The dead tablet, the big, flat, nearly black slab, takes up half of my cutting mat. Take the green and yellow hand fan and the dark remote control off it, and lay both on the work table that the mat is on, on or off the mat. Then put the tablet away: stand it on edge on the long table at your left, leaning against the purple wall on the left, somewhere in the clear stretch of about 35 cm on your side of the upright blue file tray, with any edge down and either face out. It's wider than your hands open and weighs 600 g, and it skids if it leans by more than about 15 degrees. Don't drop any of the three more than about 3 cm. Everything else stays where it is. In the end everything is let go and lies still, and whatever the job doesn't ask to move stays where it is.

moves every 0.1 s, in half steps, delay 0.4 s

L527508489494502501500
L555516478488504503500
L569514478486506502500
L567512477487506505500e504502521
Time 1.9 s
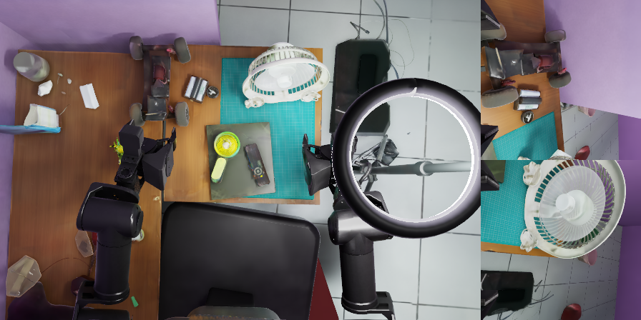C588 R557765283492562578599497512105e570724158 L442764287515560579598499481105e424726162

L567512477487504505500e503502523
L567514475486506502500
L569514478486506502500
L569514478486506502500
L567516477488506503500e521502527
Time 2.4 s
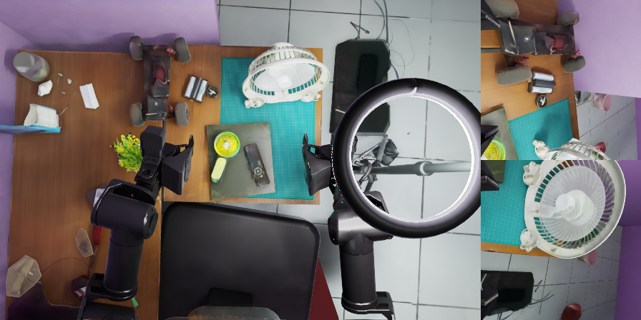C588 R557765283492562578599497512105e570724158 L457769280515570570598501479105e428727165

L563520479487504505500e517502528
L563526479485506504500
L560524483486506502500
L537514490492504501500
L525518497494502501500e498498522
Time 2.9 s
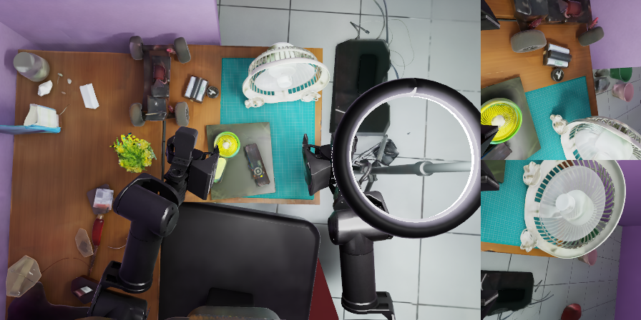C588 R557765283492562578599497512105e570724158 L473773274515579560597501475105e434728171

L520526498494502503500e491498525
L520524500494502503500
L518518500
L516514500496502500500e488498519
L512514499e479496522
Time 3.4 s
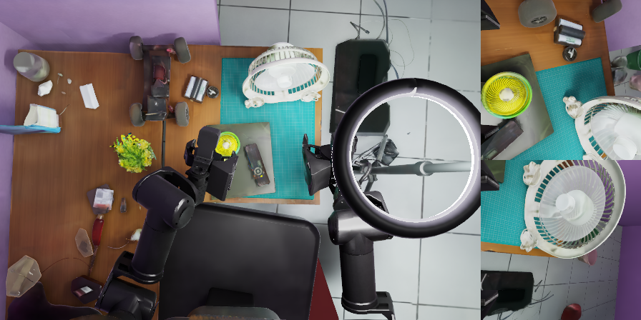C588 R557765283492562578599497512105e570724158 L483779271515584552596500472105e438728176

L506512503498502502500
L510512499
L510510499498500502500
L512508499e486496520
L508504501e480496520
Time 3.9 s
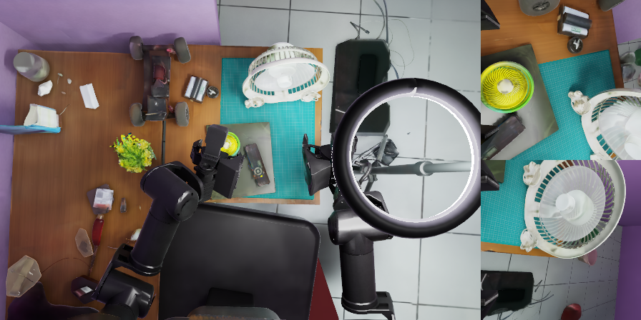C588 R557765283492562578599497512105e570724158 L486783271515586549596500471105e436727180

L498502502
hold
hold
hold
L507522511
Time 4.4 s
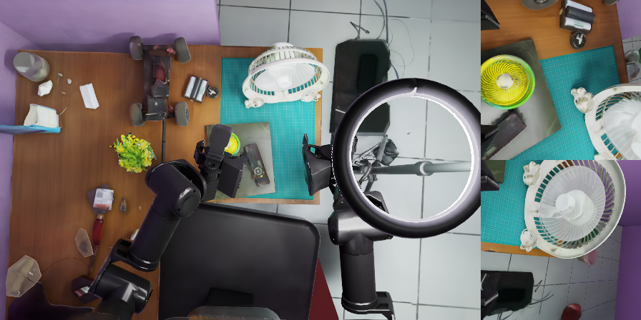C588 R557765283492562578599497512105e570724158 L488785271515586548596500471105e434727183

L512542517
L507536511
L504530502e482494520
L502530502e477494522
L496526500
L502510498498502500460
L502500500498502500460
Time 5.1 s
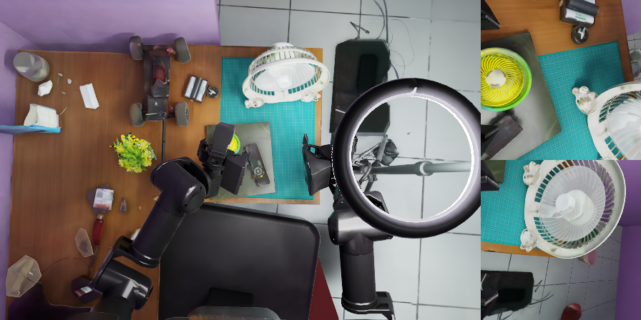C588 R557765283492562578599497512105e570724158 L490792273515586548596500471105e434726186

L500500500500500500460
L500500500500500500460
L500500500500500500460
L498500500500500500460
L500500500500500500460
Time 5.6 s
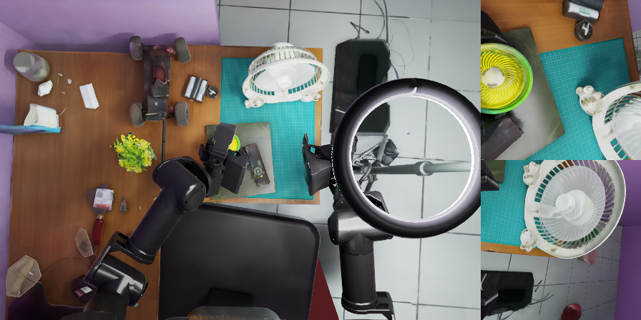C588 R557765283492562578599497512105e570724158 L490794273515587548595500470077e432725188

L500476500
L500450500
L504460504
L504484504e491498507
Le489498507
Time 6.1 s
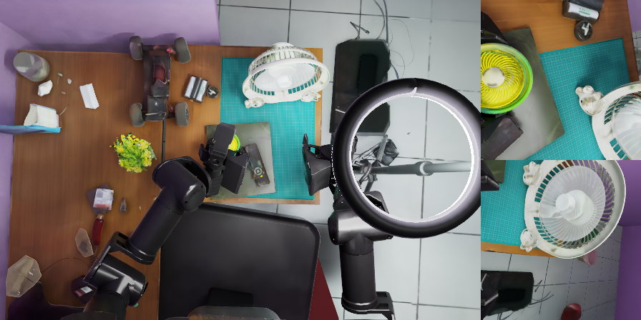C588 R557765283492562578599497512105e570724158 L489792273514587547595501470077e431725188

hold
L504498502
hold
hold
hold
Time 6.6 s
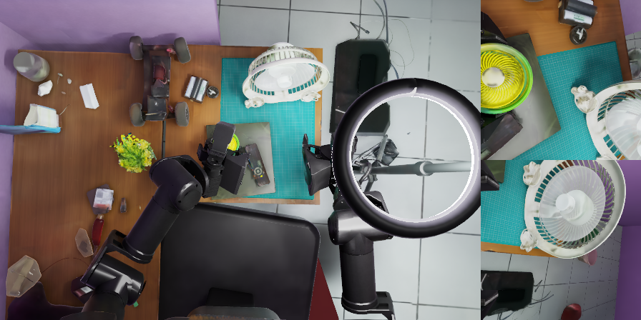C588 R557765283492562578599497512105e570724158 L489789273515587547595500470077e430725188

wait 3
L470500497500496500490
L440502495500490500490
L430506494500490502490
L434504493500490500490
L430502492500490500490
L434504493500490500490e454492483
L434504493500490500490e454490481
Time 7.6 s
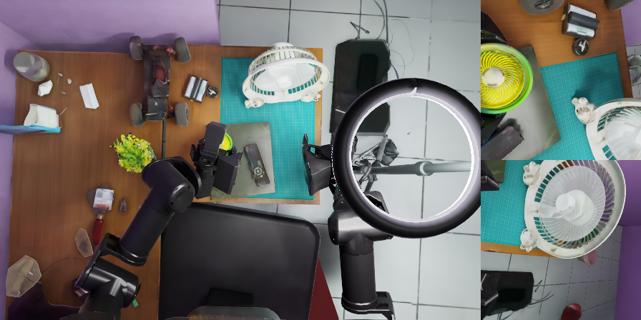C588 R557765283492562578599497512105e570724158 L481789273512587548597500475077e426725185

L435506491500492500490
L443506491498492500490
L464502494
L476512497
L482524496500498500490
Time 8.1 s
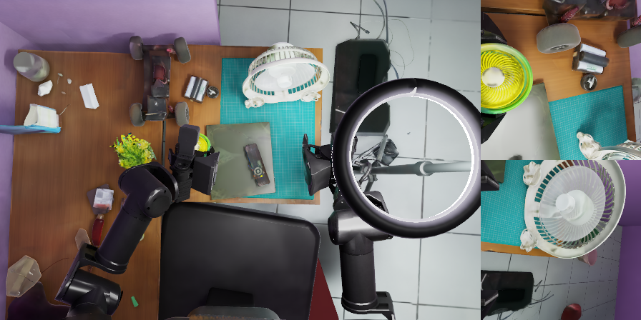C588 R557765283492562578599497512105e570724158 L465789271509586550599500483077e417724180

L483528494
L487524492
L487518494
L490512497
L496512496
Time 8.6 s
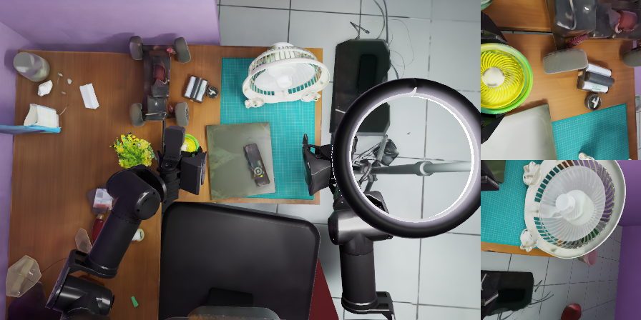C588 R557765283492562578599497512105e570724158 L459793271507586550599499486077e413723178

L498514498
L498516498
L498516498
L500508500500498500529
L500504500500498500529
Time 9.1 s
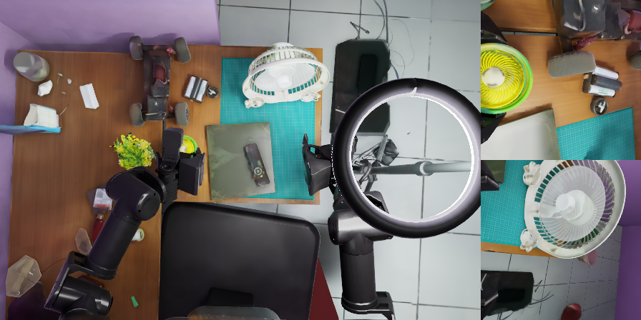C588 R557765283492562578599497512105e570724158 L457796270507587549599500486077e412723178

L498502500500500500525
L496502500500500502510
L496502500
L496502498
hold
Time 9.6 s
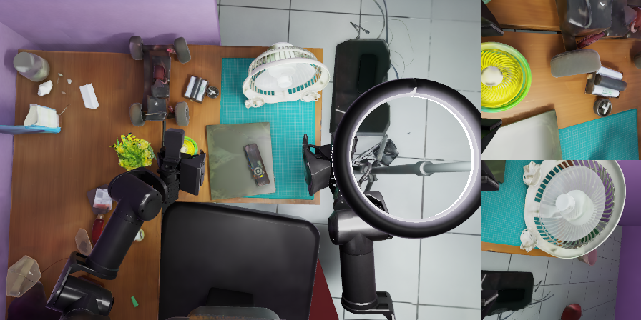C588 R557765283492562578599497512105e570724158 L458798270507587550599499487103e413723178

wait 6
R476506483494498499492 L500478500
R452514464490494499492 L500458500
R437516457488492499494 L502446504
R459512471492496499500e515496496 L500464502
R457508473492496499491e518496498 L501468492
R452512464488494497491 L502462478
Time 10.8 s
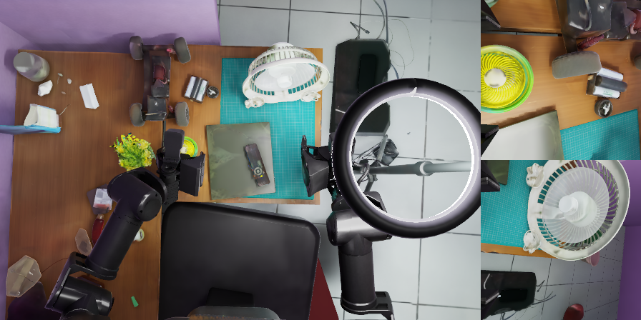C588 R552767279491565575599497515098e569724157 L457793270506587549599501487105e412723177

R436512459488492501493 L505454476
R457506475494494501500 L503470488
R457510471492496499491e506498501 L504474482
R450514462488496499491e502500502 L503468470
R438514459488490499493 L508462465
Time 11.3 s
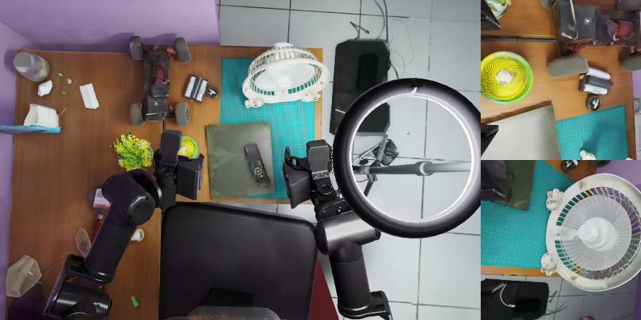C588 R541770271490572569598497518089e569724156 L457784266506587549599501487105e412723174

R459506475494494499500 L506474479
R457510475492496501492 L505490493
R451520468488494499492
R442522465488492499495e492504513
R460516477492496499500e504502515
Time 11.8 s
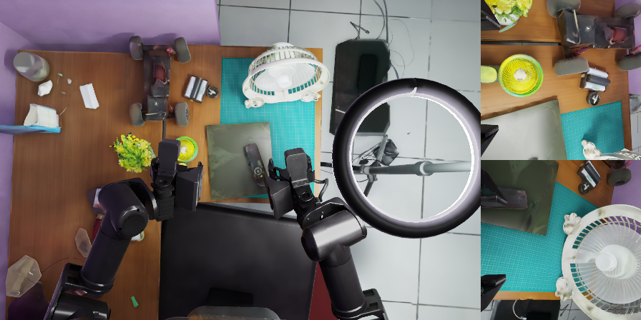C588 R530773263487577562597498523080e568724156 L458777260506587550599501487105e411722170

R471522487492496499500
R477526491492496497500
R475526491492496499500
R481520494494496499500e510500521
R487516494e518500522
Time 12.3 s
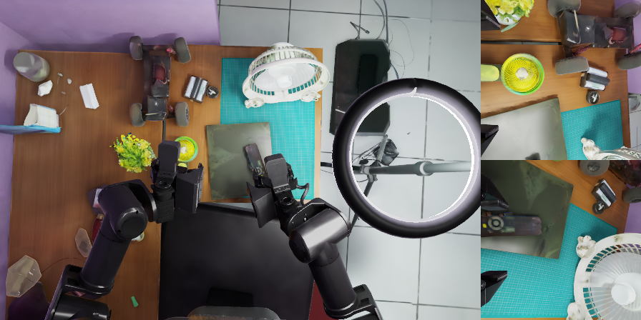C588 R520778257486582555596499527072e566725158 L458777260506587550599500487105e411723169

R492514499496498498500
R490514497
R488510497496498500500
R489510495e514498518
R488510497498498500500e520498520
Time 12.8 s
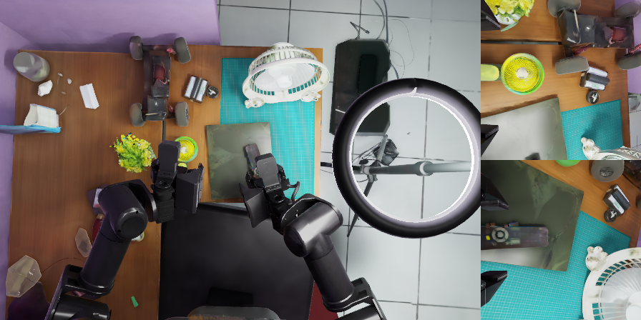C588 R515783255485585550596499529072e566725161 L458777260506587550599500487105e411723169

R498508500
hold
hold
hold
hold
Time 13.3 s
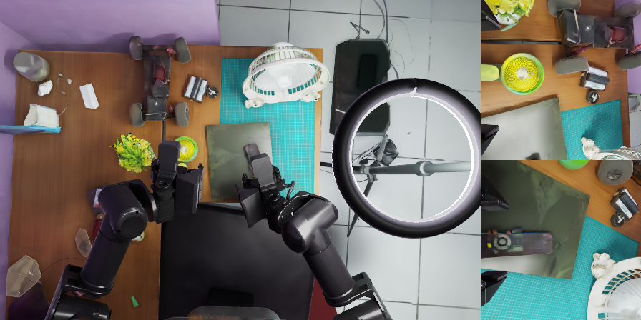C588 R513785254485586548595500531072e567725165 L458777260506587550599500487105e411723169

R498526518498498500500
R498546536498496500500
R502546538500494498500
R502542520
R501540506
R500532498e515496514
R500514498500500500460e515496512
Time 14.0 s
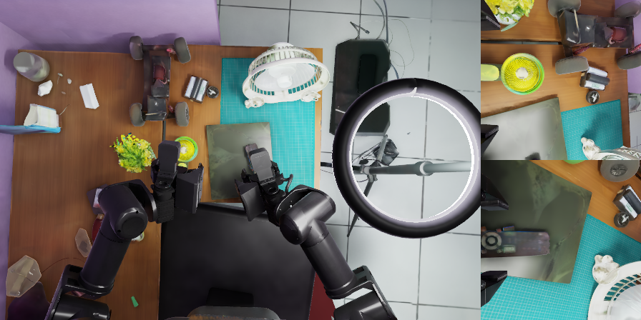C588 R512792259483587547594501533072e568725169 L458777260506587550599500487105e411723169

R502504500500500500460
R500500500500500500460
R500500500500500500460
R500500500500500500463
R500500500500500500463
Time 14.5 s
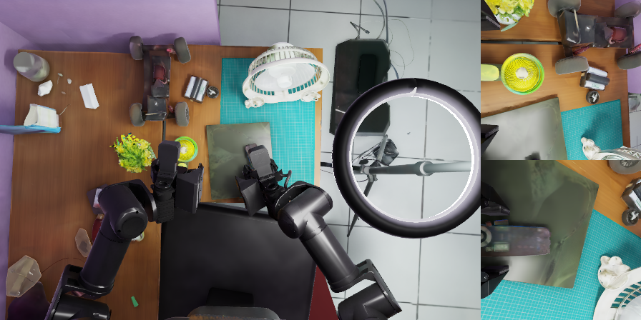C588 R512798260483587547594500533042e570725173 L458777260506587550599500487105e411723169

R500500500500500500463
R500474500
R500450500
R499458506
R500484504
hold
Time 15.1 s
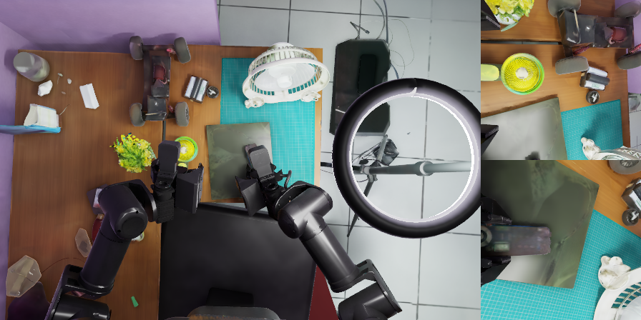C588 R513797259484587546594500533039e570725173 L458777260506587550599500487105e411723169

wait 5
R530502501500508500490
R560502505500516500490
R578504505500518498490
R548504503500512498490
R548504503500512500490
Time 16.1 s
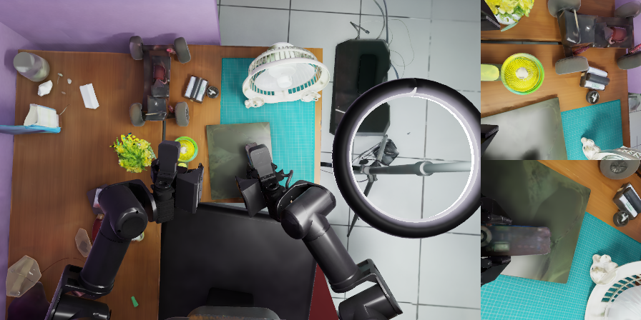C588 R514791260483587547595501532039e571725171 L458777260506587550599500487105e411723169

R562502503500516502490e526492485
R574504504500518500490e530490483
R552504504500510498490
R536512502500508498490
R530520501500508500490
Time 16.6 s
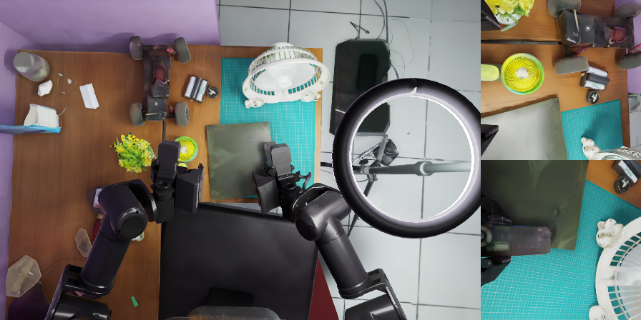C588 R529792261490587549598501518039e575724167 L458777260506587550599500487105e411723169

R530524499500506500490
R528520499500506498490
R522516501
R514510500
R508512501
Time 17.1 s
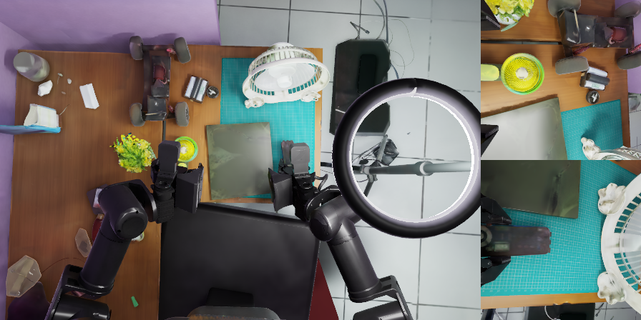C588 R539795262494587550599501510039e578722165 L458777260506587550599500487105e411723169

R504516500
R502518498
R500516500
R500514502
R500508502500500500519
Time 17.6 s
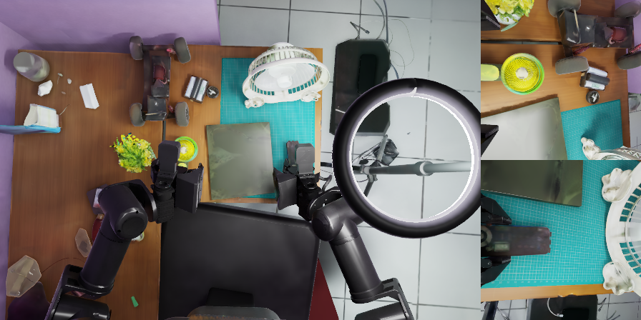C588 R542798261496587550600500508039e579722164 L458777260506587550599500487105e411723169

R500502502500500500519
R500500502500500500516
R500500502500500500505
hold
hold
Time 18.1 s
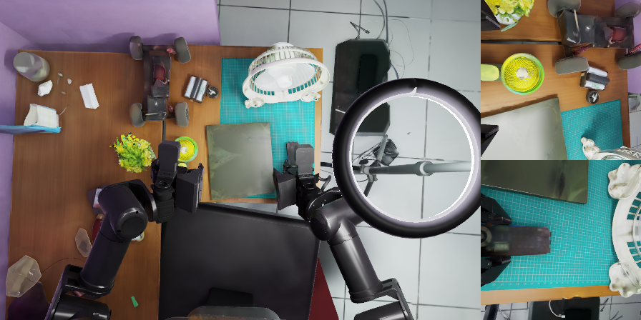C588 R542800261496587550600500508052e578722165 L458777260506587550599500487105e411722169

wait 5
R496472504 L506502483507510505500
R491442509 L512504465513518510500
R488430517506500503500 L517506456513520512500
R472458533508502501510 L519504458513518512500
R455486543508502501510 L519504456515520512500
R444494546508500501507 L519504456513520510500
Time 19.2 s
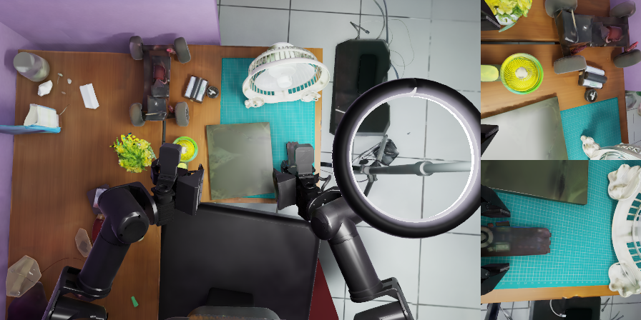C588 R540794262496587549600500509056e577723166 L459777256506584555598506480105e407720166

R446496548508500501509 L517504456513520512500
R444498552508500501508 L517504456515520512500
R446498550508500501505e480500548 L519506454513520512500
R446496548508500501509e482498550 L519506454511520511500
R448498550508500499508 L519504456513522512500
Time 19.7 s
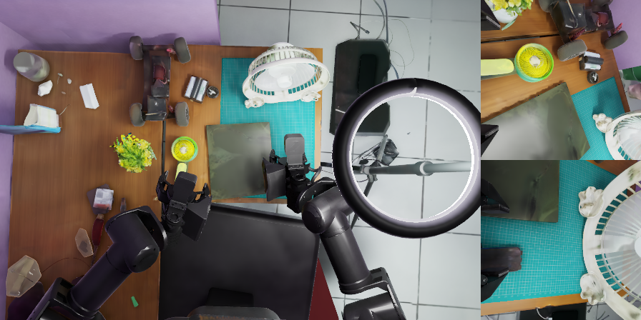C588 R531790271496584554600500507068e572724172 L462777248507577564593518467105e399716160

R448498548508500499506 L517506456513520510500
R446502548508500501509 L517508456513520510500
R446504548508500501507e476490554 L515508457513520512500
R451504543506500501505e482486554 L514510461511518511500
R471502529 L509506475507510507500
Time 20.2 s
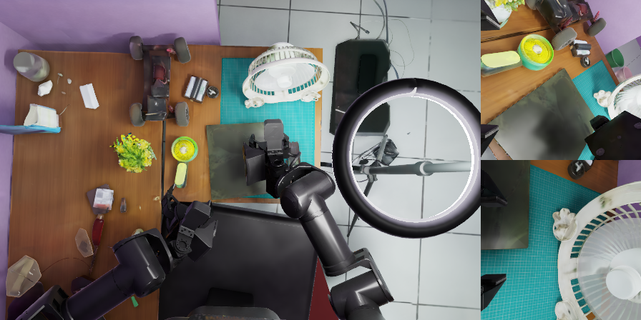C588 R518790284496580560600500507080e564724182 L467778238512568572583532455105e393711158

R477510522 L506504485507508507500
R478516520 L503504488507510507500
R480516518e492488533 L504506486505510507500
R482512516e500488532 L503504490506508505500
R492510515 L503504490506506505500
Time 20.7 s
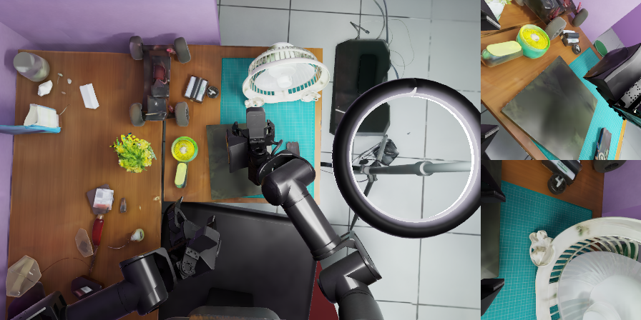C588 R508792293496577563600500506088e558722192 L470779230516562576574543449105e391709157

R493510511 L501504492504504504500
R489508509 L503502494504504502500
R489508509502500500500e502490520 L500500498504504502500
R489506509e505488523 L500502496504504504500
R497506508 L500502496504504504500
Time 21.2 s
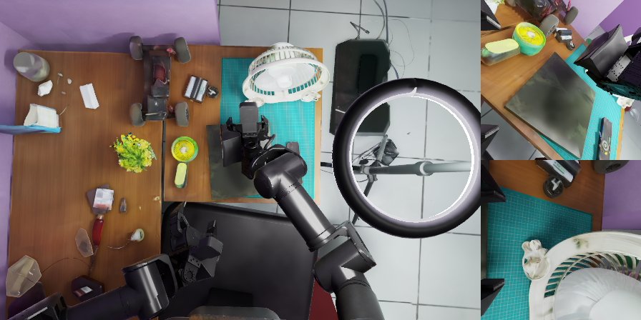C588 R504795296496577563600500506088e555720199 L471780227519560578569548446105e390708158

R500504504
hold
L498500504
L498500504
hold
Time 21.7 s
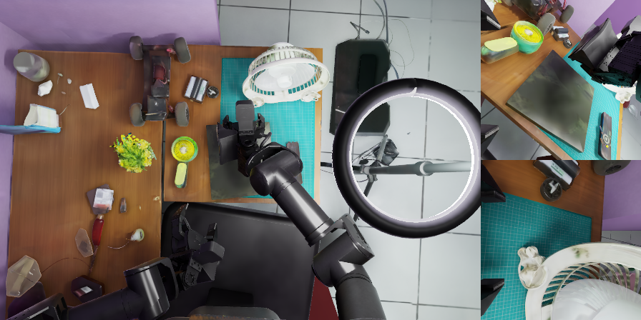C588 R502797298496577564600500506088e554719202 L472780226520559578567550445105e390708158

hold
hold
R499514508 L509510491509512507489
R498528516 L518518482519524514489
R501532510 L523528472520528516484
R504528504 L525528473520528516490
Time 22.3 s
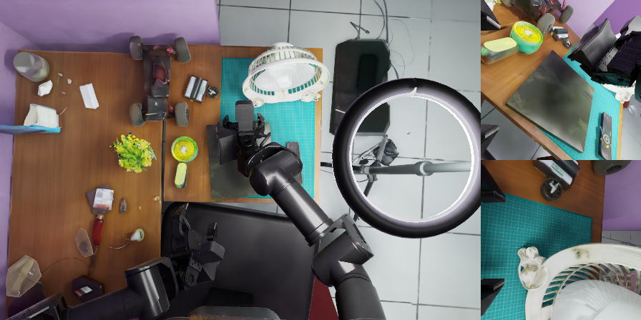C588 R502797298496577564600500506088e553718202 L472780226520559579567551445105e390709158

R502518498 L527528473520530516487
R503506494e511494511 L527528473520530516491
R501500488e521498506 L525530475518528516487
R506502485 L525528473518528516491
R510502467500506498500 L525526475520528516487
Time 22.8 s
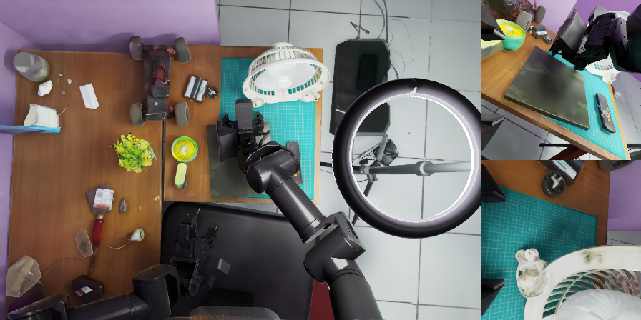C588 R501803300496577564600500506088e550717204 L477785222532546583544570444086e392710161

R518502450500514500500 L525528475520528516490
R517508442498514502500 L525526477518526516487
R516510445498512502500 L520522480515522514491
R513508453498510502500e527508477 L516518484513516512494
R507508471498506500500e521500494 L507512491507508507500
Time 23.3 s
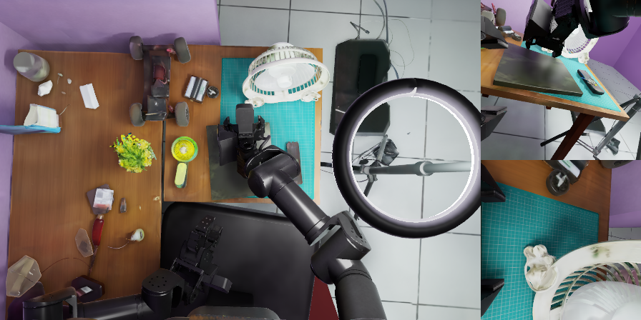C588 R503802295499576565600500502088e554718202 L483791216547535581518586452067e395713164

R505508476498502498500 L507508493506508505491
R504504478 L509506493506510505492
R507504477498504500500 L511508493506508505495
R507506477 L509508493506508505500
R504506478498504500500 L509506493506508503500
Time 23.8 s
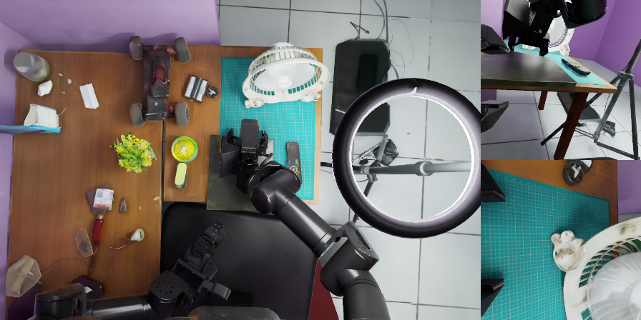C588 R506803286504576565600500494088e559721196 L487795212555531577504592460054e398716166

R507506477498506500500 L507508495504508504500
R507506477e513500495 L509506493504506504500
R506506483e514498504 L506504497
R503506490 L504502498
R500504496
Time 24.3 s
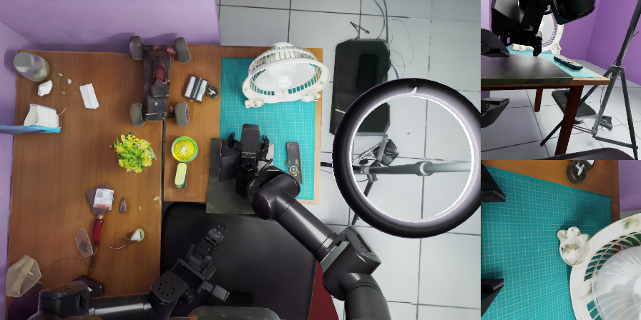C588 R507802283506576565600500490088e561722194 L488796211559530575498593465052e399716167

R500502496
R502502496
R502502496
R502502496
R500502496
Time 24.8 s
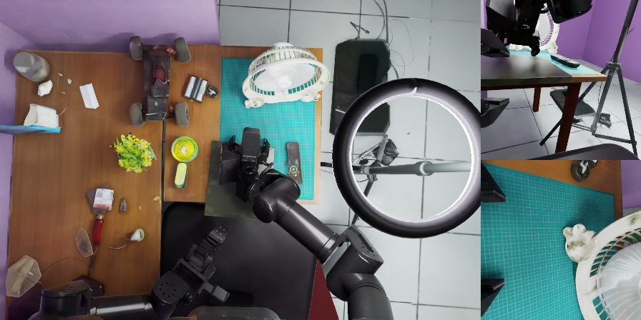C588 R507803281506576564599500490088e562722194 L489797211559530575496594466052e400717168

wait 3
R505474509 L512506515
R510446519 L524512533
R510426535 L527512543
R507444531 L515508528
R528458519506500503500 L512508521502500500495
R553462508506498501500 L515512524500500500495
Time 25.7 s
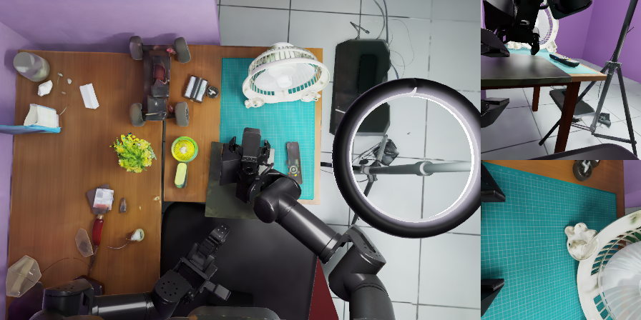C588 R508800280507578562600499490088e565721194 L492798213560530574496594465052e402718169

R570460508506498499500 L519512530
R542472505 L512506519
R542476503506498501500 L510506515
R554474500506496503500 L512508517
R572472500506498501500 L514508522
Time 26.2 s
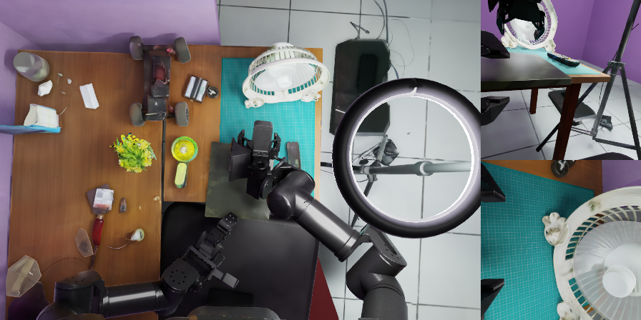C588 R518789284506576565600499492088e576718194 L497801220560529575496594466048e407721172

R548476503 L508506515
R544476501504498500500 L501502506500500500479
R554468500506494503500 L498502502500500500479
R572466502506496501500 L498502502500500500486
R548474503 L498498502500500500495
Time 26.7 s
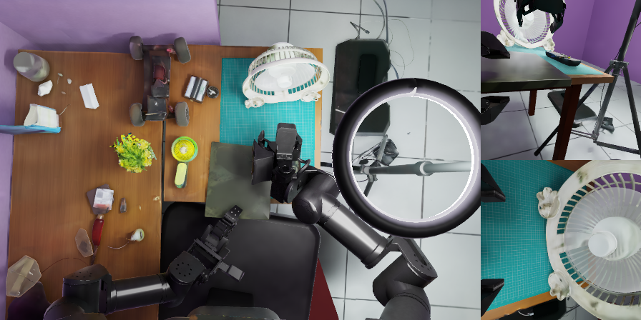C588 R531784283505574567600499494088e589713190 L500802224560529575496594466047e410722174

R552454502508494501500 L500470504500500500485
R566428500510490501500 L501442506500500500485
R580404505512490499500e574432468 L504414515500500498474
R562392507512486501500e568428471 L508402521500500498476
R536432506508492501500 L509412527484500498480
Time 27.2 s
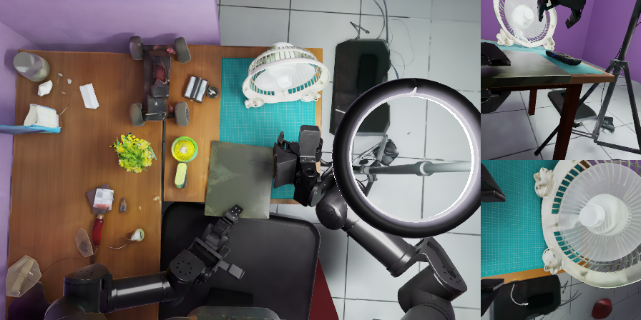C588 R546775281500571570600500500088e603704185 L499799225559530575496594466026e407720175

R513474508 L509428525468502500484
R496496502 L507434531462500502485
R498494504 L506436537462500502485e473476525
R497494506 L506444539466500502486e483482524
R500494504 L504454535472498501490
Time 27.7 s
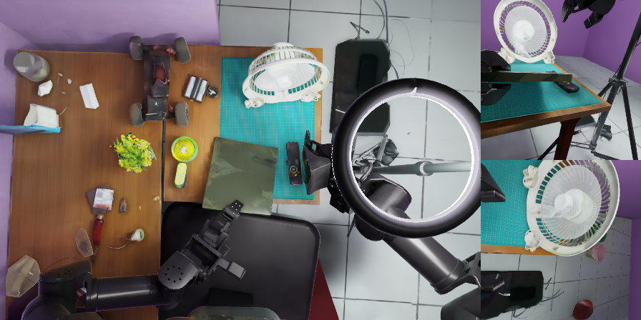C588 R556761281495567574600500507088e614694181 L500780231559539570494589455016e399715179

R500496504 L503464530478498501490
R500496504 L500478518490500501490
L500482518492500501490
L502484516488500501490
L504480521490500501490
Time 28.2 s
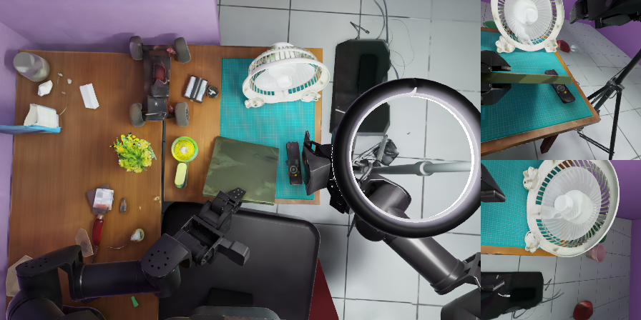C588 R556760282495567574600500507088e614694181 L501768239558560555493571430015e394710186

L504484517492500499490
L502486514494500499490
L502486514494500499490
L504484515494500499490
L504484515494500499490
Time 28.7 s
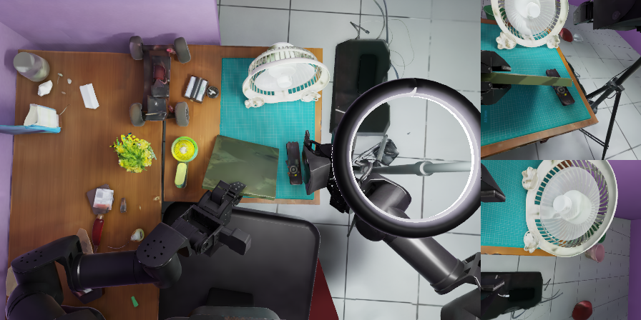C588 R556760282495567574600500507088e614694181 L501766242557566550492565424015e394709190

L505488511
L503492506
L504494502
L504494504
L504494504
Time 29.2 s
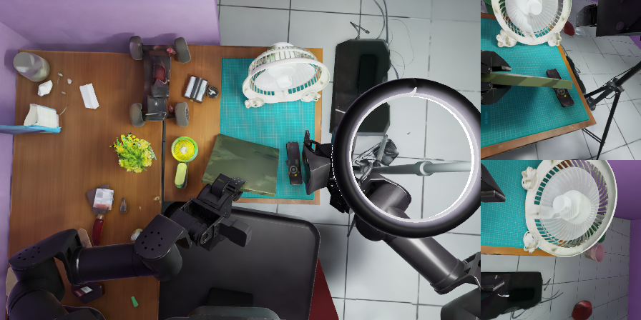C588 R556760282495567574600500507088e614694181 L501764245557569545491560420015e394709192

L504494502
L504494502
L502494502
L502494502
L502496502
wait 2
L501452506500496502490
L503404508498490504490
L503378512498482502490
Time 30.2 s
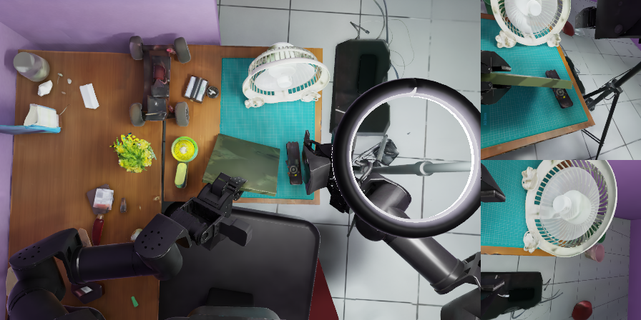C588 R556760282495567574600500507088e614694181 L502763245557568546491560420015e396709194

L493382511498476502490
L462404518498470502490
L439422519496466502490
L432456516494466501490
L420470511492462503490e536550436
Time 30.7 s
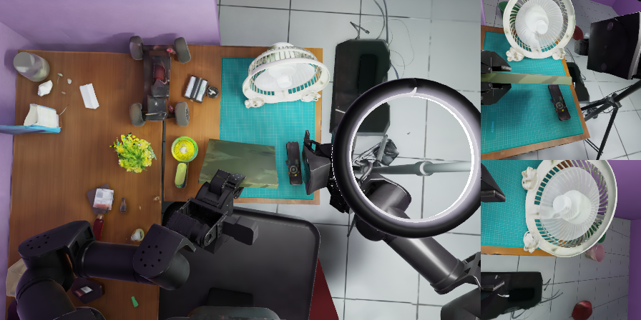C588 R556760282495567574600500507088e614694181 L500742248547572551501558418015e401710199

L416474513494462503490e529542437
L412482510494462503490e520536434
L414492512494464501490e511528435
L422494513496470500490
L426492510496474500490
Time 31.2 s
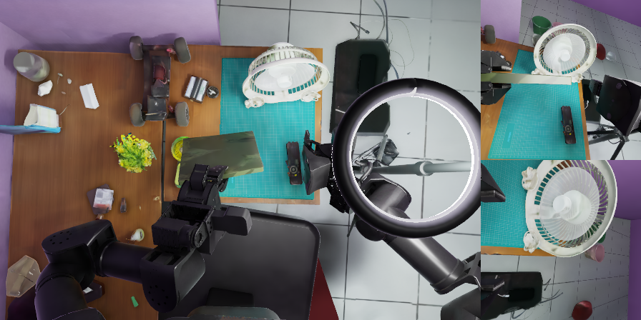C588 R556760282495567574600500507088e614694181 L486728253534573559519556420015e409716197

L427492508494476499490e527526421
L427494506494474499490e540526416
L447498502496480498490
L447500502496482498490
L437498503494480497490e527510457
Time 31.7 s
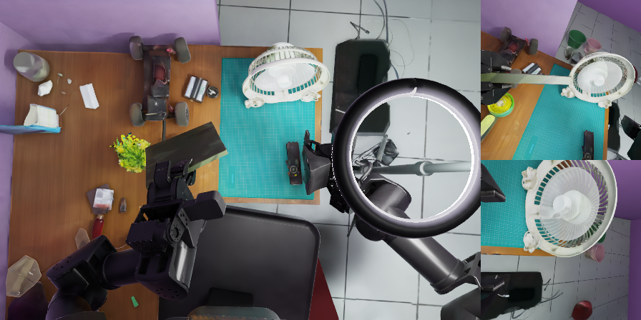C588 R556760282495567574600500507088e614694181 L465724256516575564541554426015e414722181

L427496506496478498490e542512452
L449500502496484498490
L450502498496484498490
L438502497496480498490
L426502498496476498490e535506476
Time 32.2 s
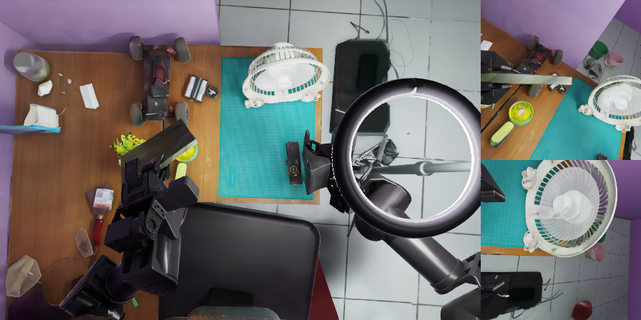C588 R556760282495567574600500507088e614694181 L449723258506577564554551433015e421726170

L452502497496484498490e530506483
L453504489496486496490
L442506479494482495490
L431508474494478495490
L454508481496486496490e500498482
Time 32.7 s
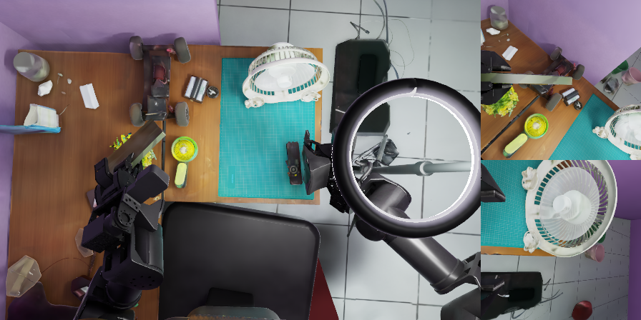C588 R556760282495567574600500507088e614694181 L436722258497578563564550441015e426727165

L456508477498488496490e486496480
L447510470496484496490
L435508466496480498490
L458508477496488496490
L459510475496490496490
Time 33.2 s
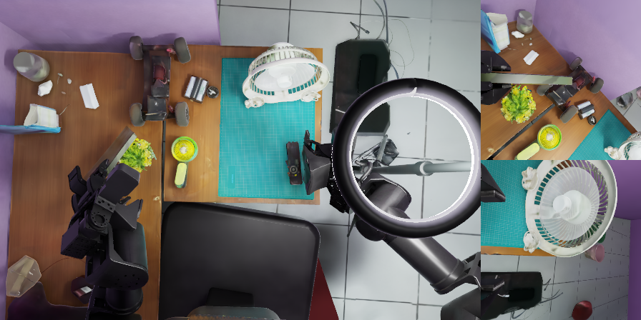C588 R556760282495567574600500507088e614694181 L423723253492580560574545450015e430727160

L447512468497486494490e459488473
L436512464498482496490e445484472
L458508477498488498490e454486481
L456510481496490496490
L444516480497486494490
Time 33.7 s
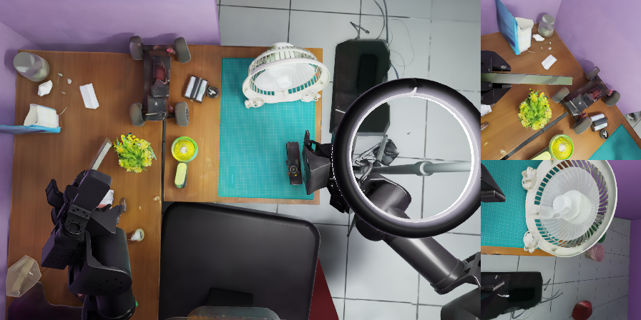C588 R556760282495567574600500507088e614694181 L408725246486581556581542460015e427725155

L428514476496482496490
L454512483496488496490e463484488
L451514488498488496490e461484491
L442520493497488494490
L428520492497484494490
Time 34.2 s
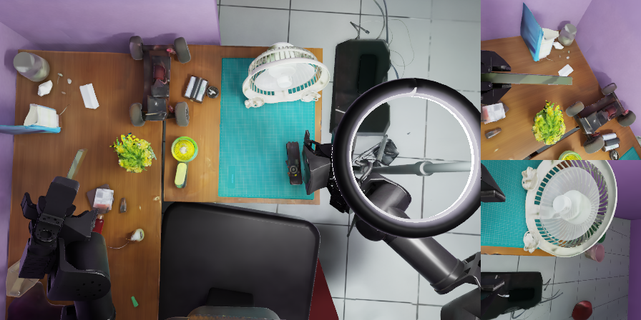C588 R556760282495567574600500507088e614694181 L394727241482583553587538470015e419722150

L450512494498488496490
L450516494498490496490
L442524497497488492490e475490503
L430526496497484494490e471490507
L452518499498490496490
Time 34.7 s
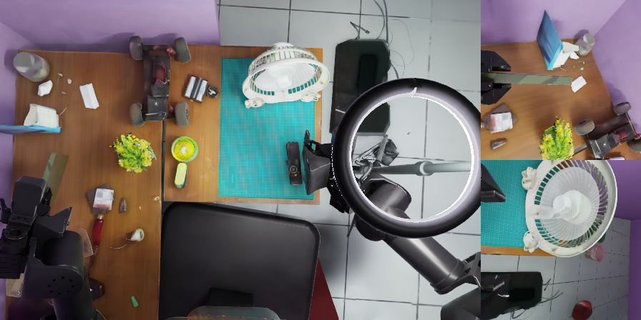C588 R556760282495567574600500507088e614694181 L380731239479584550592534480015e413720150

L456524497499492494490
L446530498499490492490
L438532495499486492490e485496510
L456524497499490494490e481492504
L464520498498494496490
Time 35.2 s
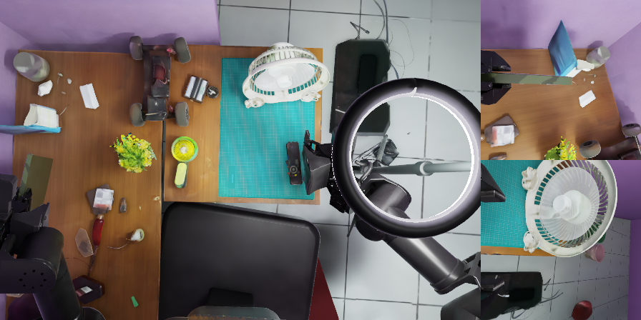C588 R556760282495567574600500507088e614694181 L367736239480586547595529487015e409719151

L468522500499494494490
L470520501499494494490
L476516501
L480512502500498498490
L484510500500496496490
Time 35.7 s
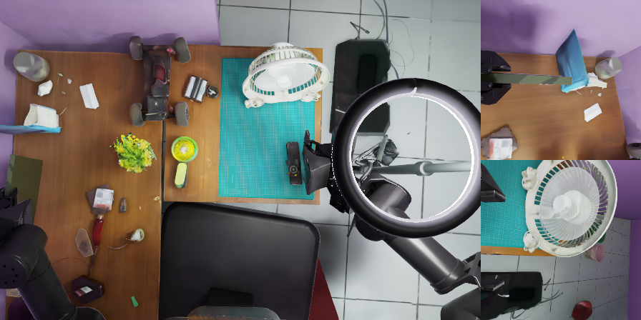C588 R556760282495567574600500507088e614694181 L355743238480587545597524496015e408719154

L490510501e486494500
L490508501e486492498
L488508499498498498490
L488510499
L492506501
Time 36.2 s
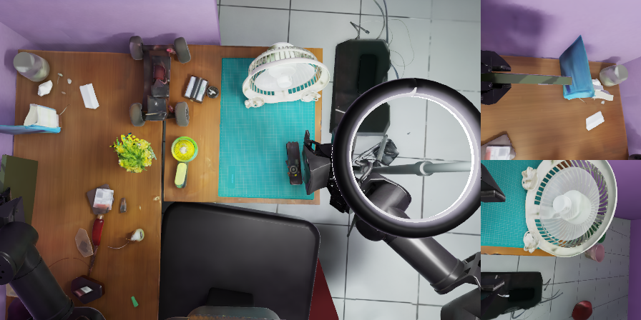C588 R556760282495567574600500507088e614694181 L350746239481587545598522499015e407719156

L496502500
hold
hold
hold
hold
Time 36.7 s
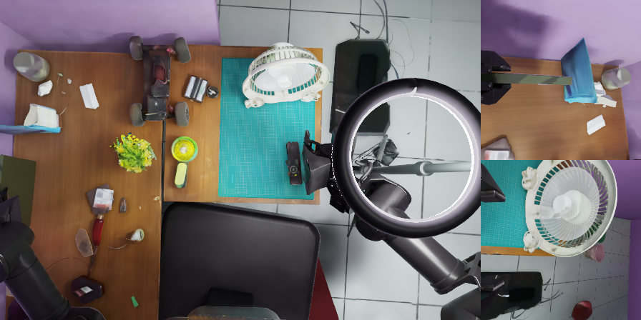C588 R556760282495567574600500507088e614694181 L348747238481588544598521500015e406719156

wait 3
L476516499500500498490
L448530496500498496490
L454520495
L462520496
L458528499500500498488
L470530499498500498489
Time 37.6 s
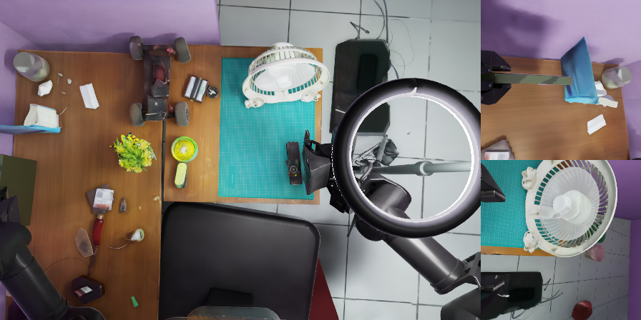C588 R556760282495567574600500507088e614694181 L343751238483588544598519499015e405718157

L488522499500500500489
L500512502502500500511
L502508500500498498511
L504504500500500498509
L504506500
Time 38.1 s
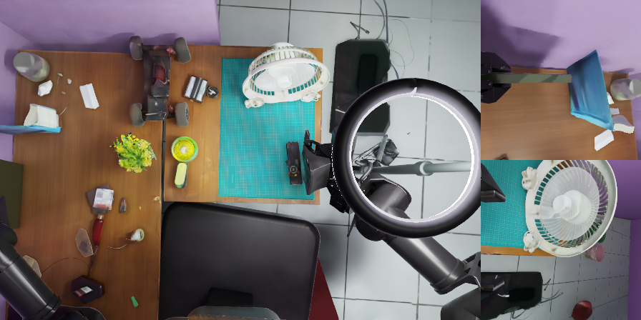C588 R556760282495567574600500507088e614694181 L335756238483588544598519499012e404718159

L504506498
L500500500
hold
hold
hold
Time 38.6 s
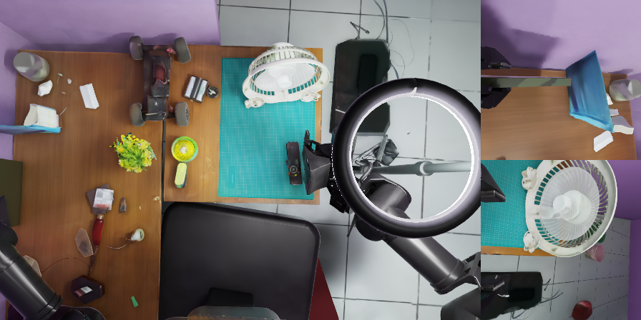C588 R556760282495567574600500507088e614694181 L335756238483588544598519500022e404718160

hold
L484496500500500518505
L466490500500498534505
L470488499500500536500
L474486499498502536500
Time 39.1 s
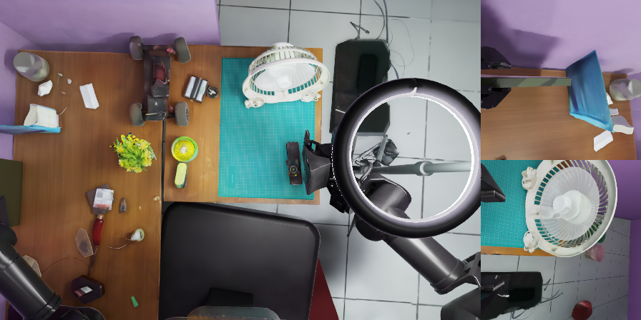C588 R556760282495567574600500507088e614694181 L335756238483588544598519500022e405719159

L478488498498502536500
L482490500500500534500
L492498499500500520500e502496478
L496498500498502516500e495492477
L490496499498502522500
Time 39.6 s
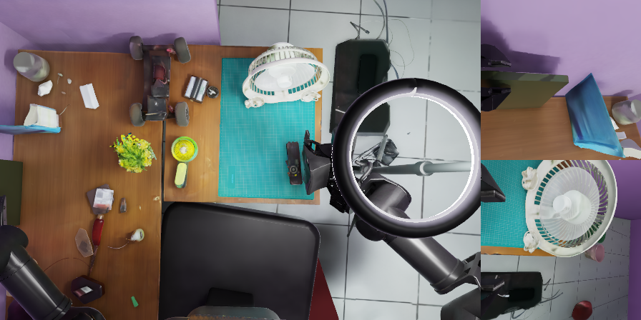C588 R556760282495567574600500507088e614694181 L326752238452576544585553501026e409720156

L492498499498502514500
L496502498
L496496498
L496492500e483490490
L498488500e481488488
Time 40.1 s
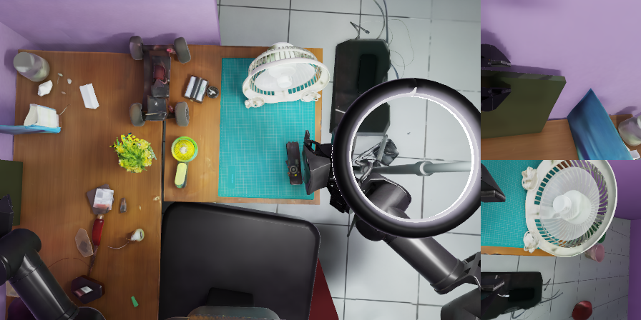C588 R556760282495567574600500507088e614694181 L323751238442569544577564500026e410720153

L500488498
L504496498
hold
hold
hold
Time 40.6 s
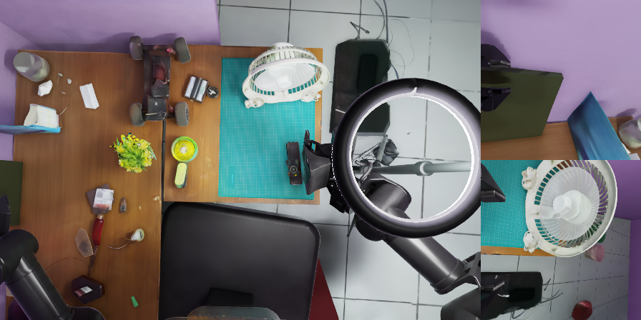C588 R556760282495567574600500507088e614694181 L322748238442568544576565500026e408719151

L526476499
L550452500
L568436504502500500532
L574434502502500500532
L574432504502502502540e474482483
L574432504500504502539e465478490
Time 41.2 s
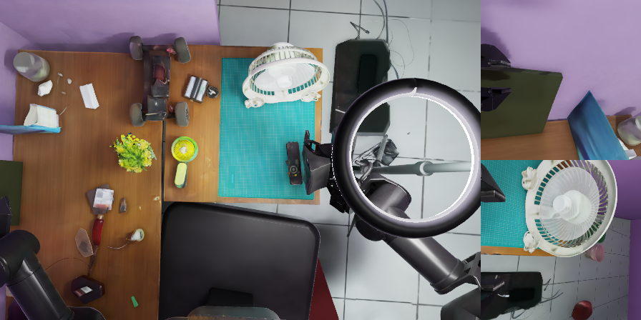C588 R556760282495567574600500507088e614694181 L327743237442569543577564500026e407718150

L546462503500504502528
L515490506502502500513
hold
hold
hold
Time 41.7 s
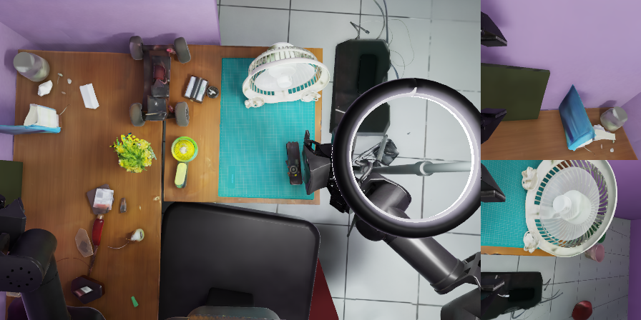C588 R556760282495567574600500507088e614694181 L344728237442568544576565500087e404715148

hold
hold
hold
hold
hold
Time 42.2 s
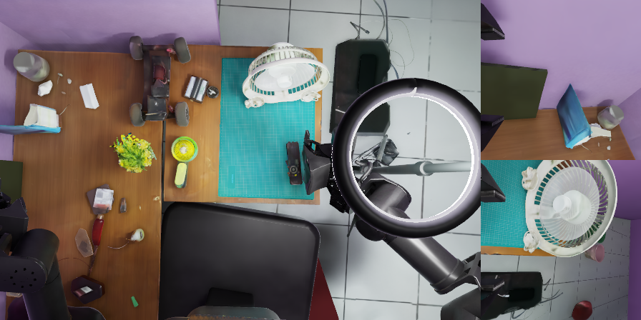C588 R556760282495567574600500507088e614694181 L344728237442568544576564501089e404715148

hold
hold
hold
hold
hold
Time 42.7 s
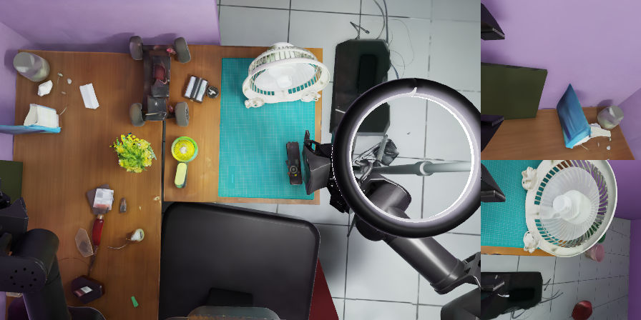C588 R556760282495567574600500507088e614694181 L344728237442568544576564501089e404715148

hold
hold
hold
hold
hold
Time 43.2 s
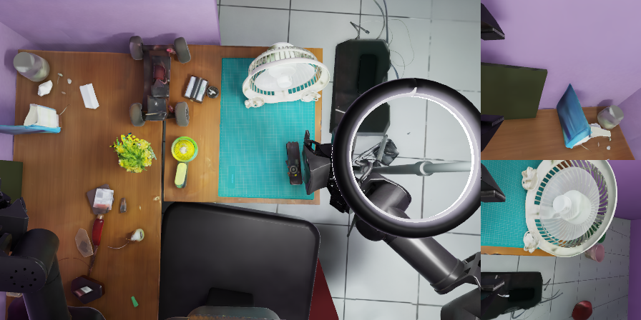C588 R556760282495567574600500507088e614694181 L344728237442568544576564501089e404715148

done
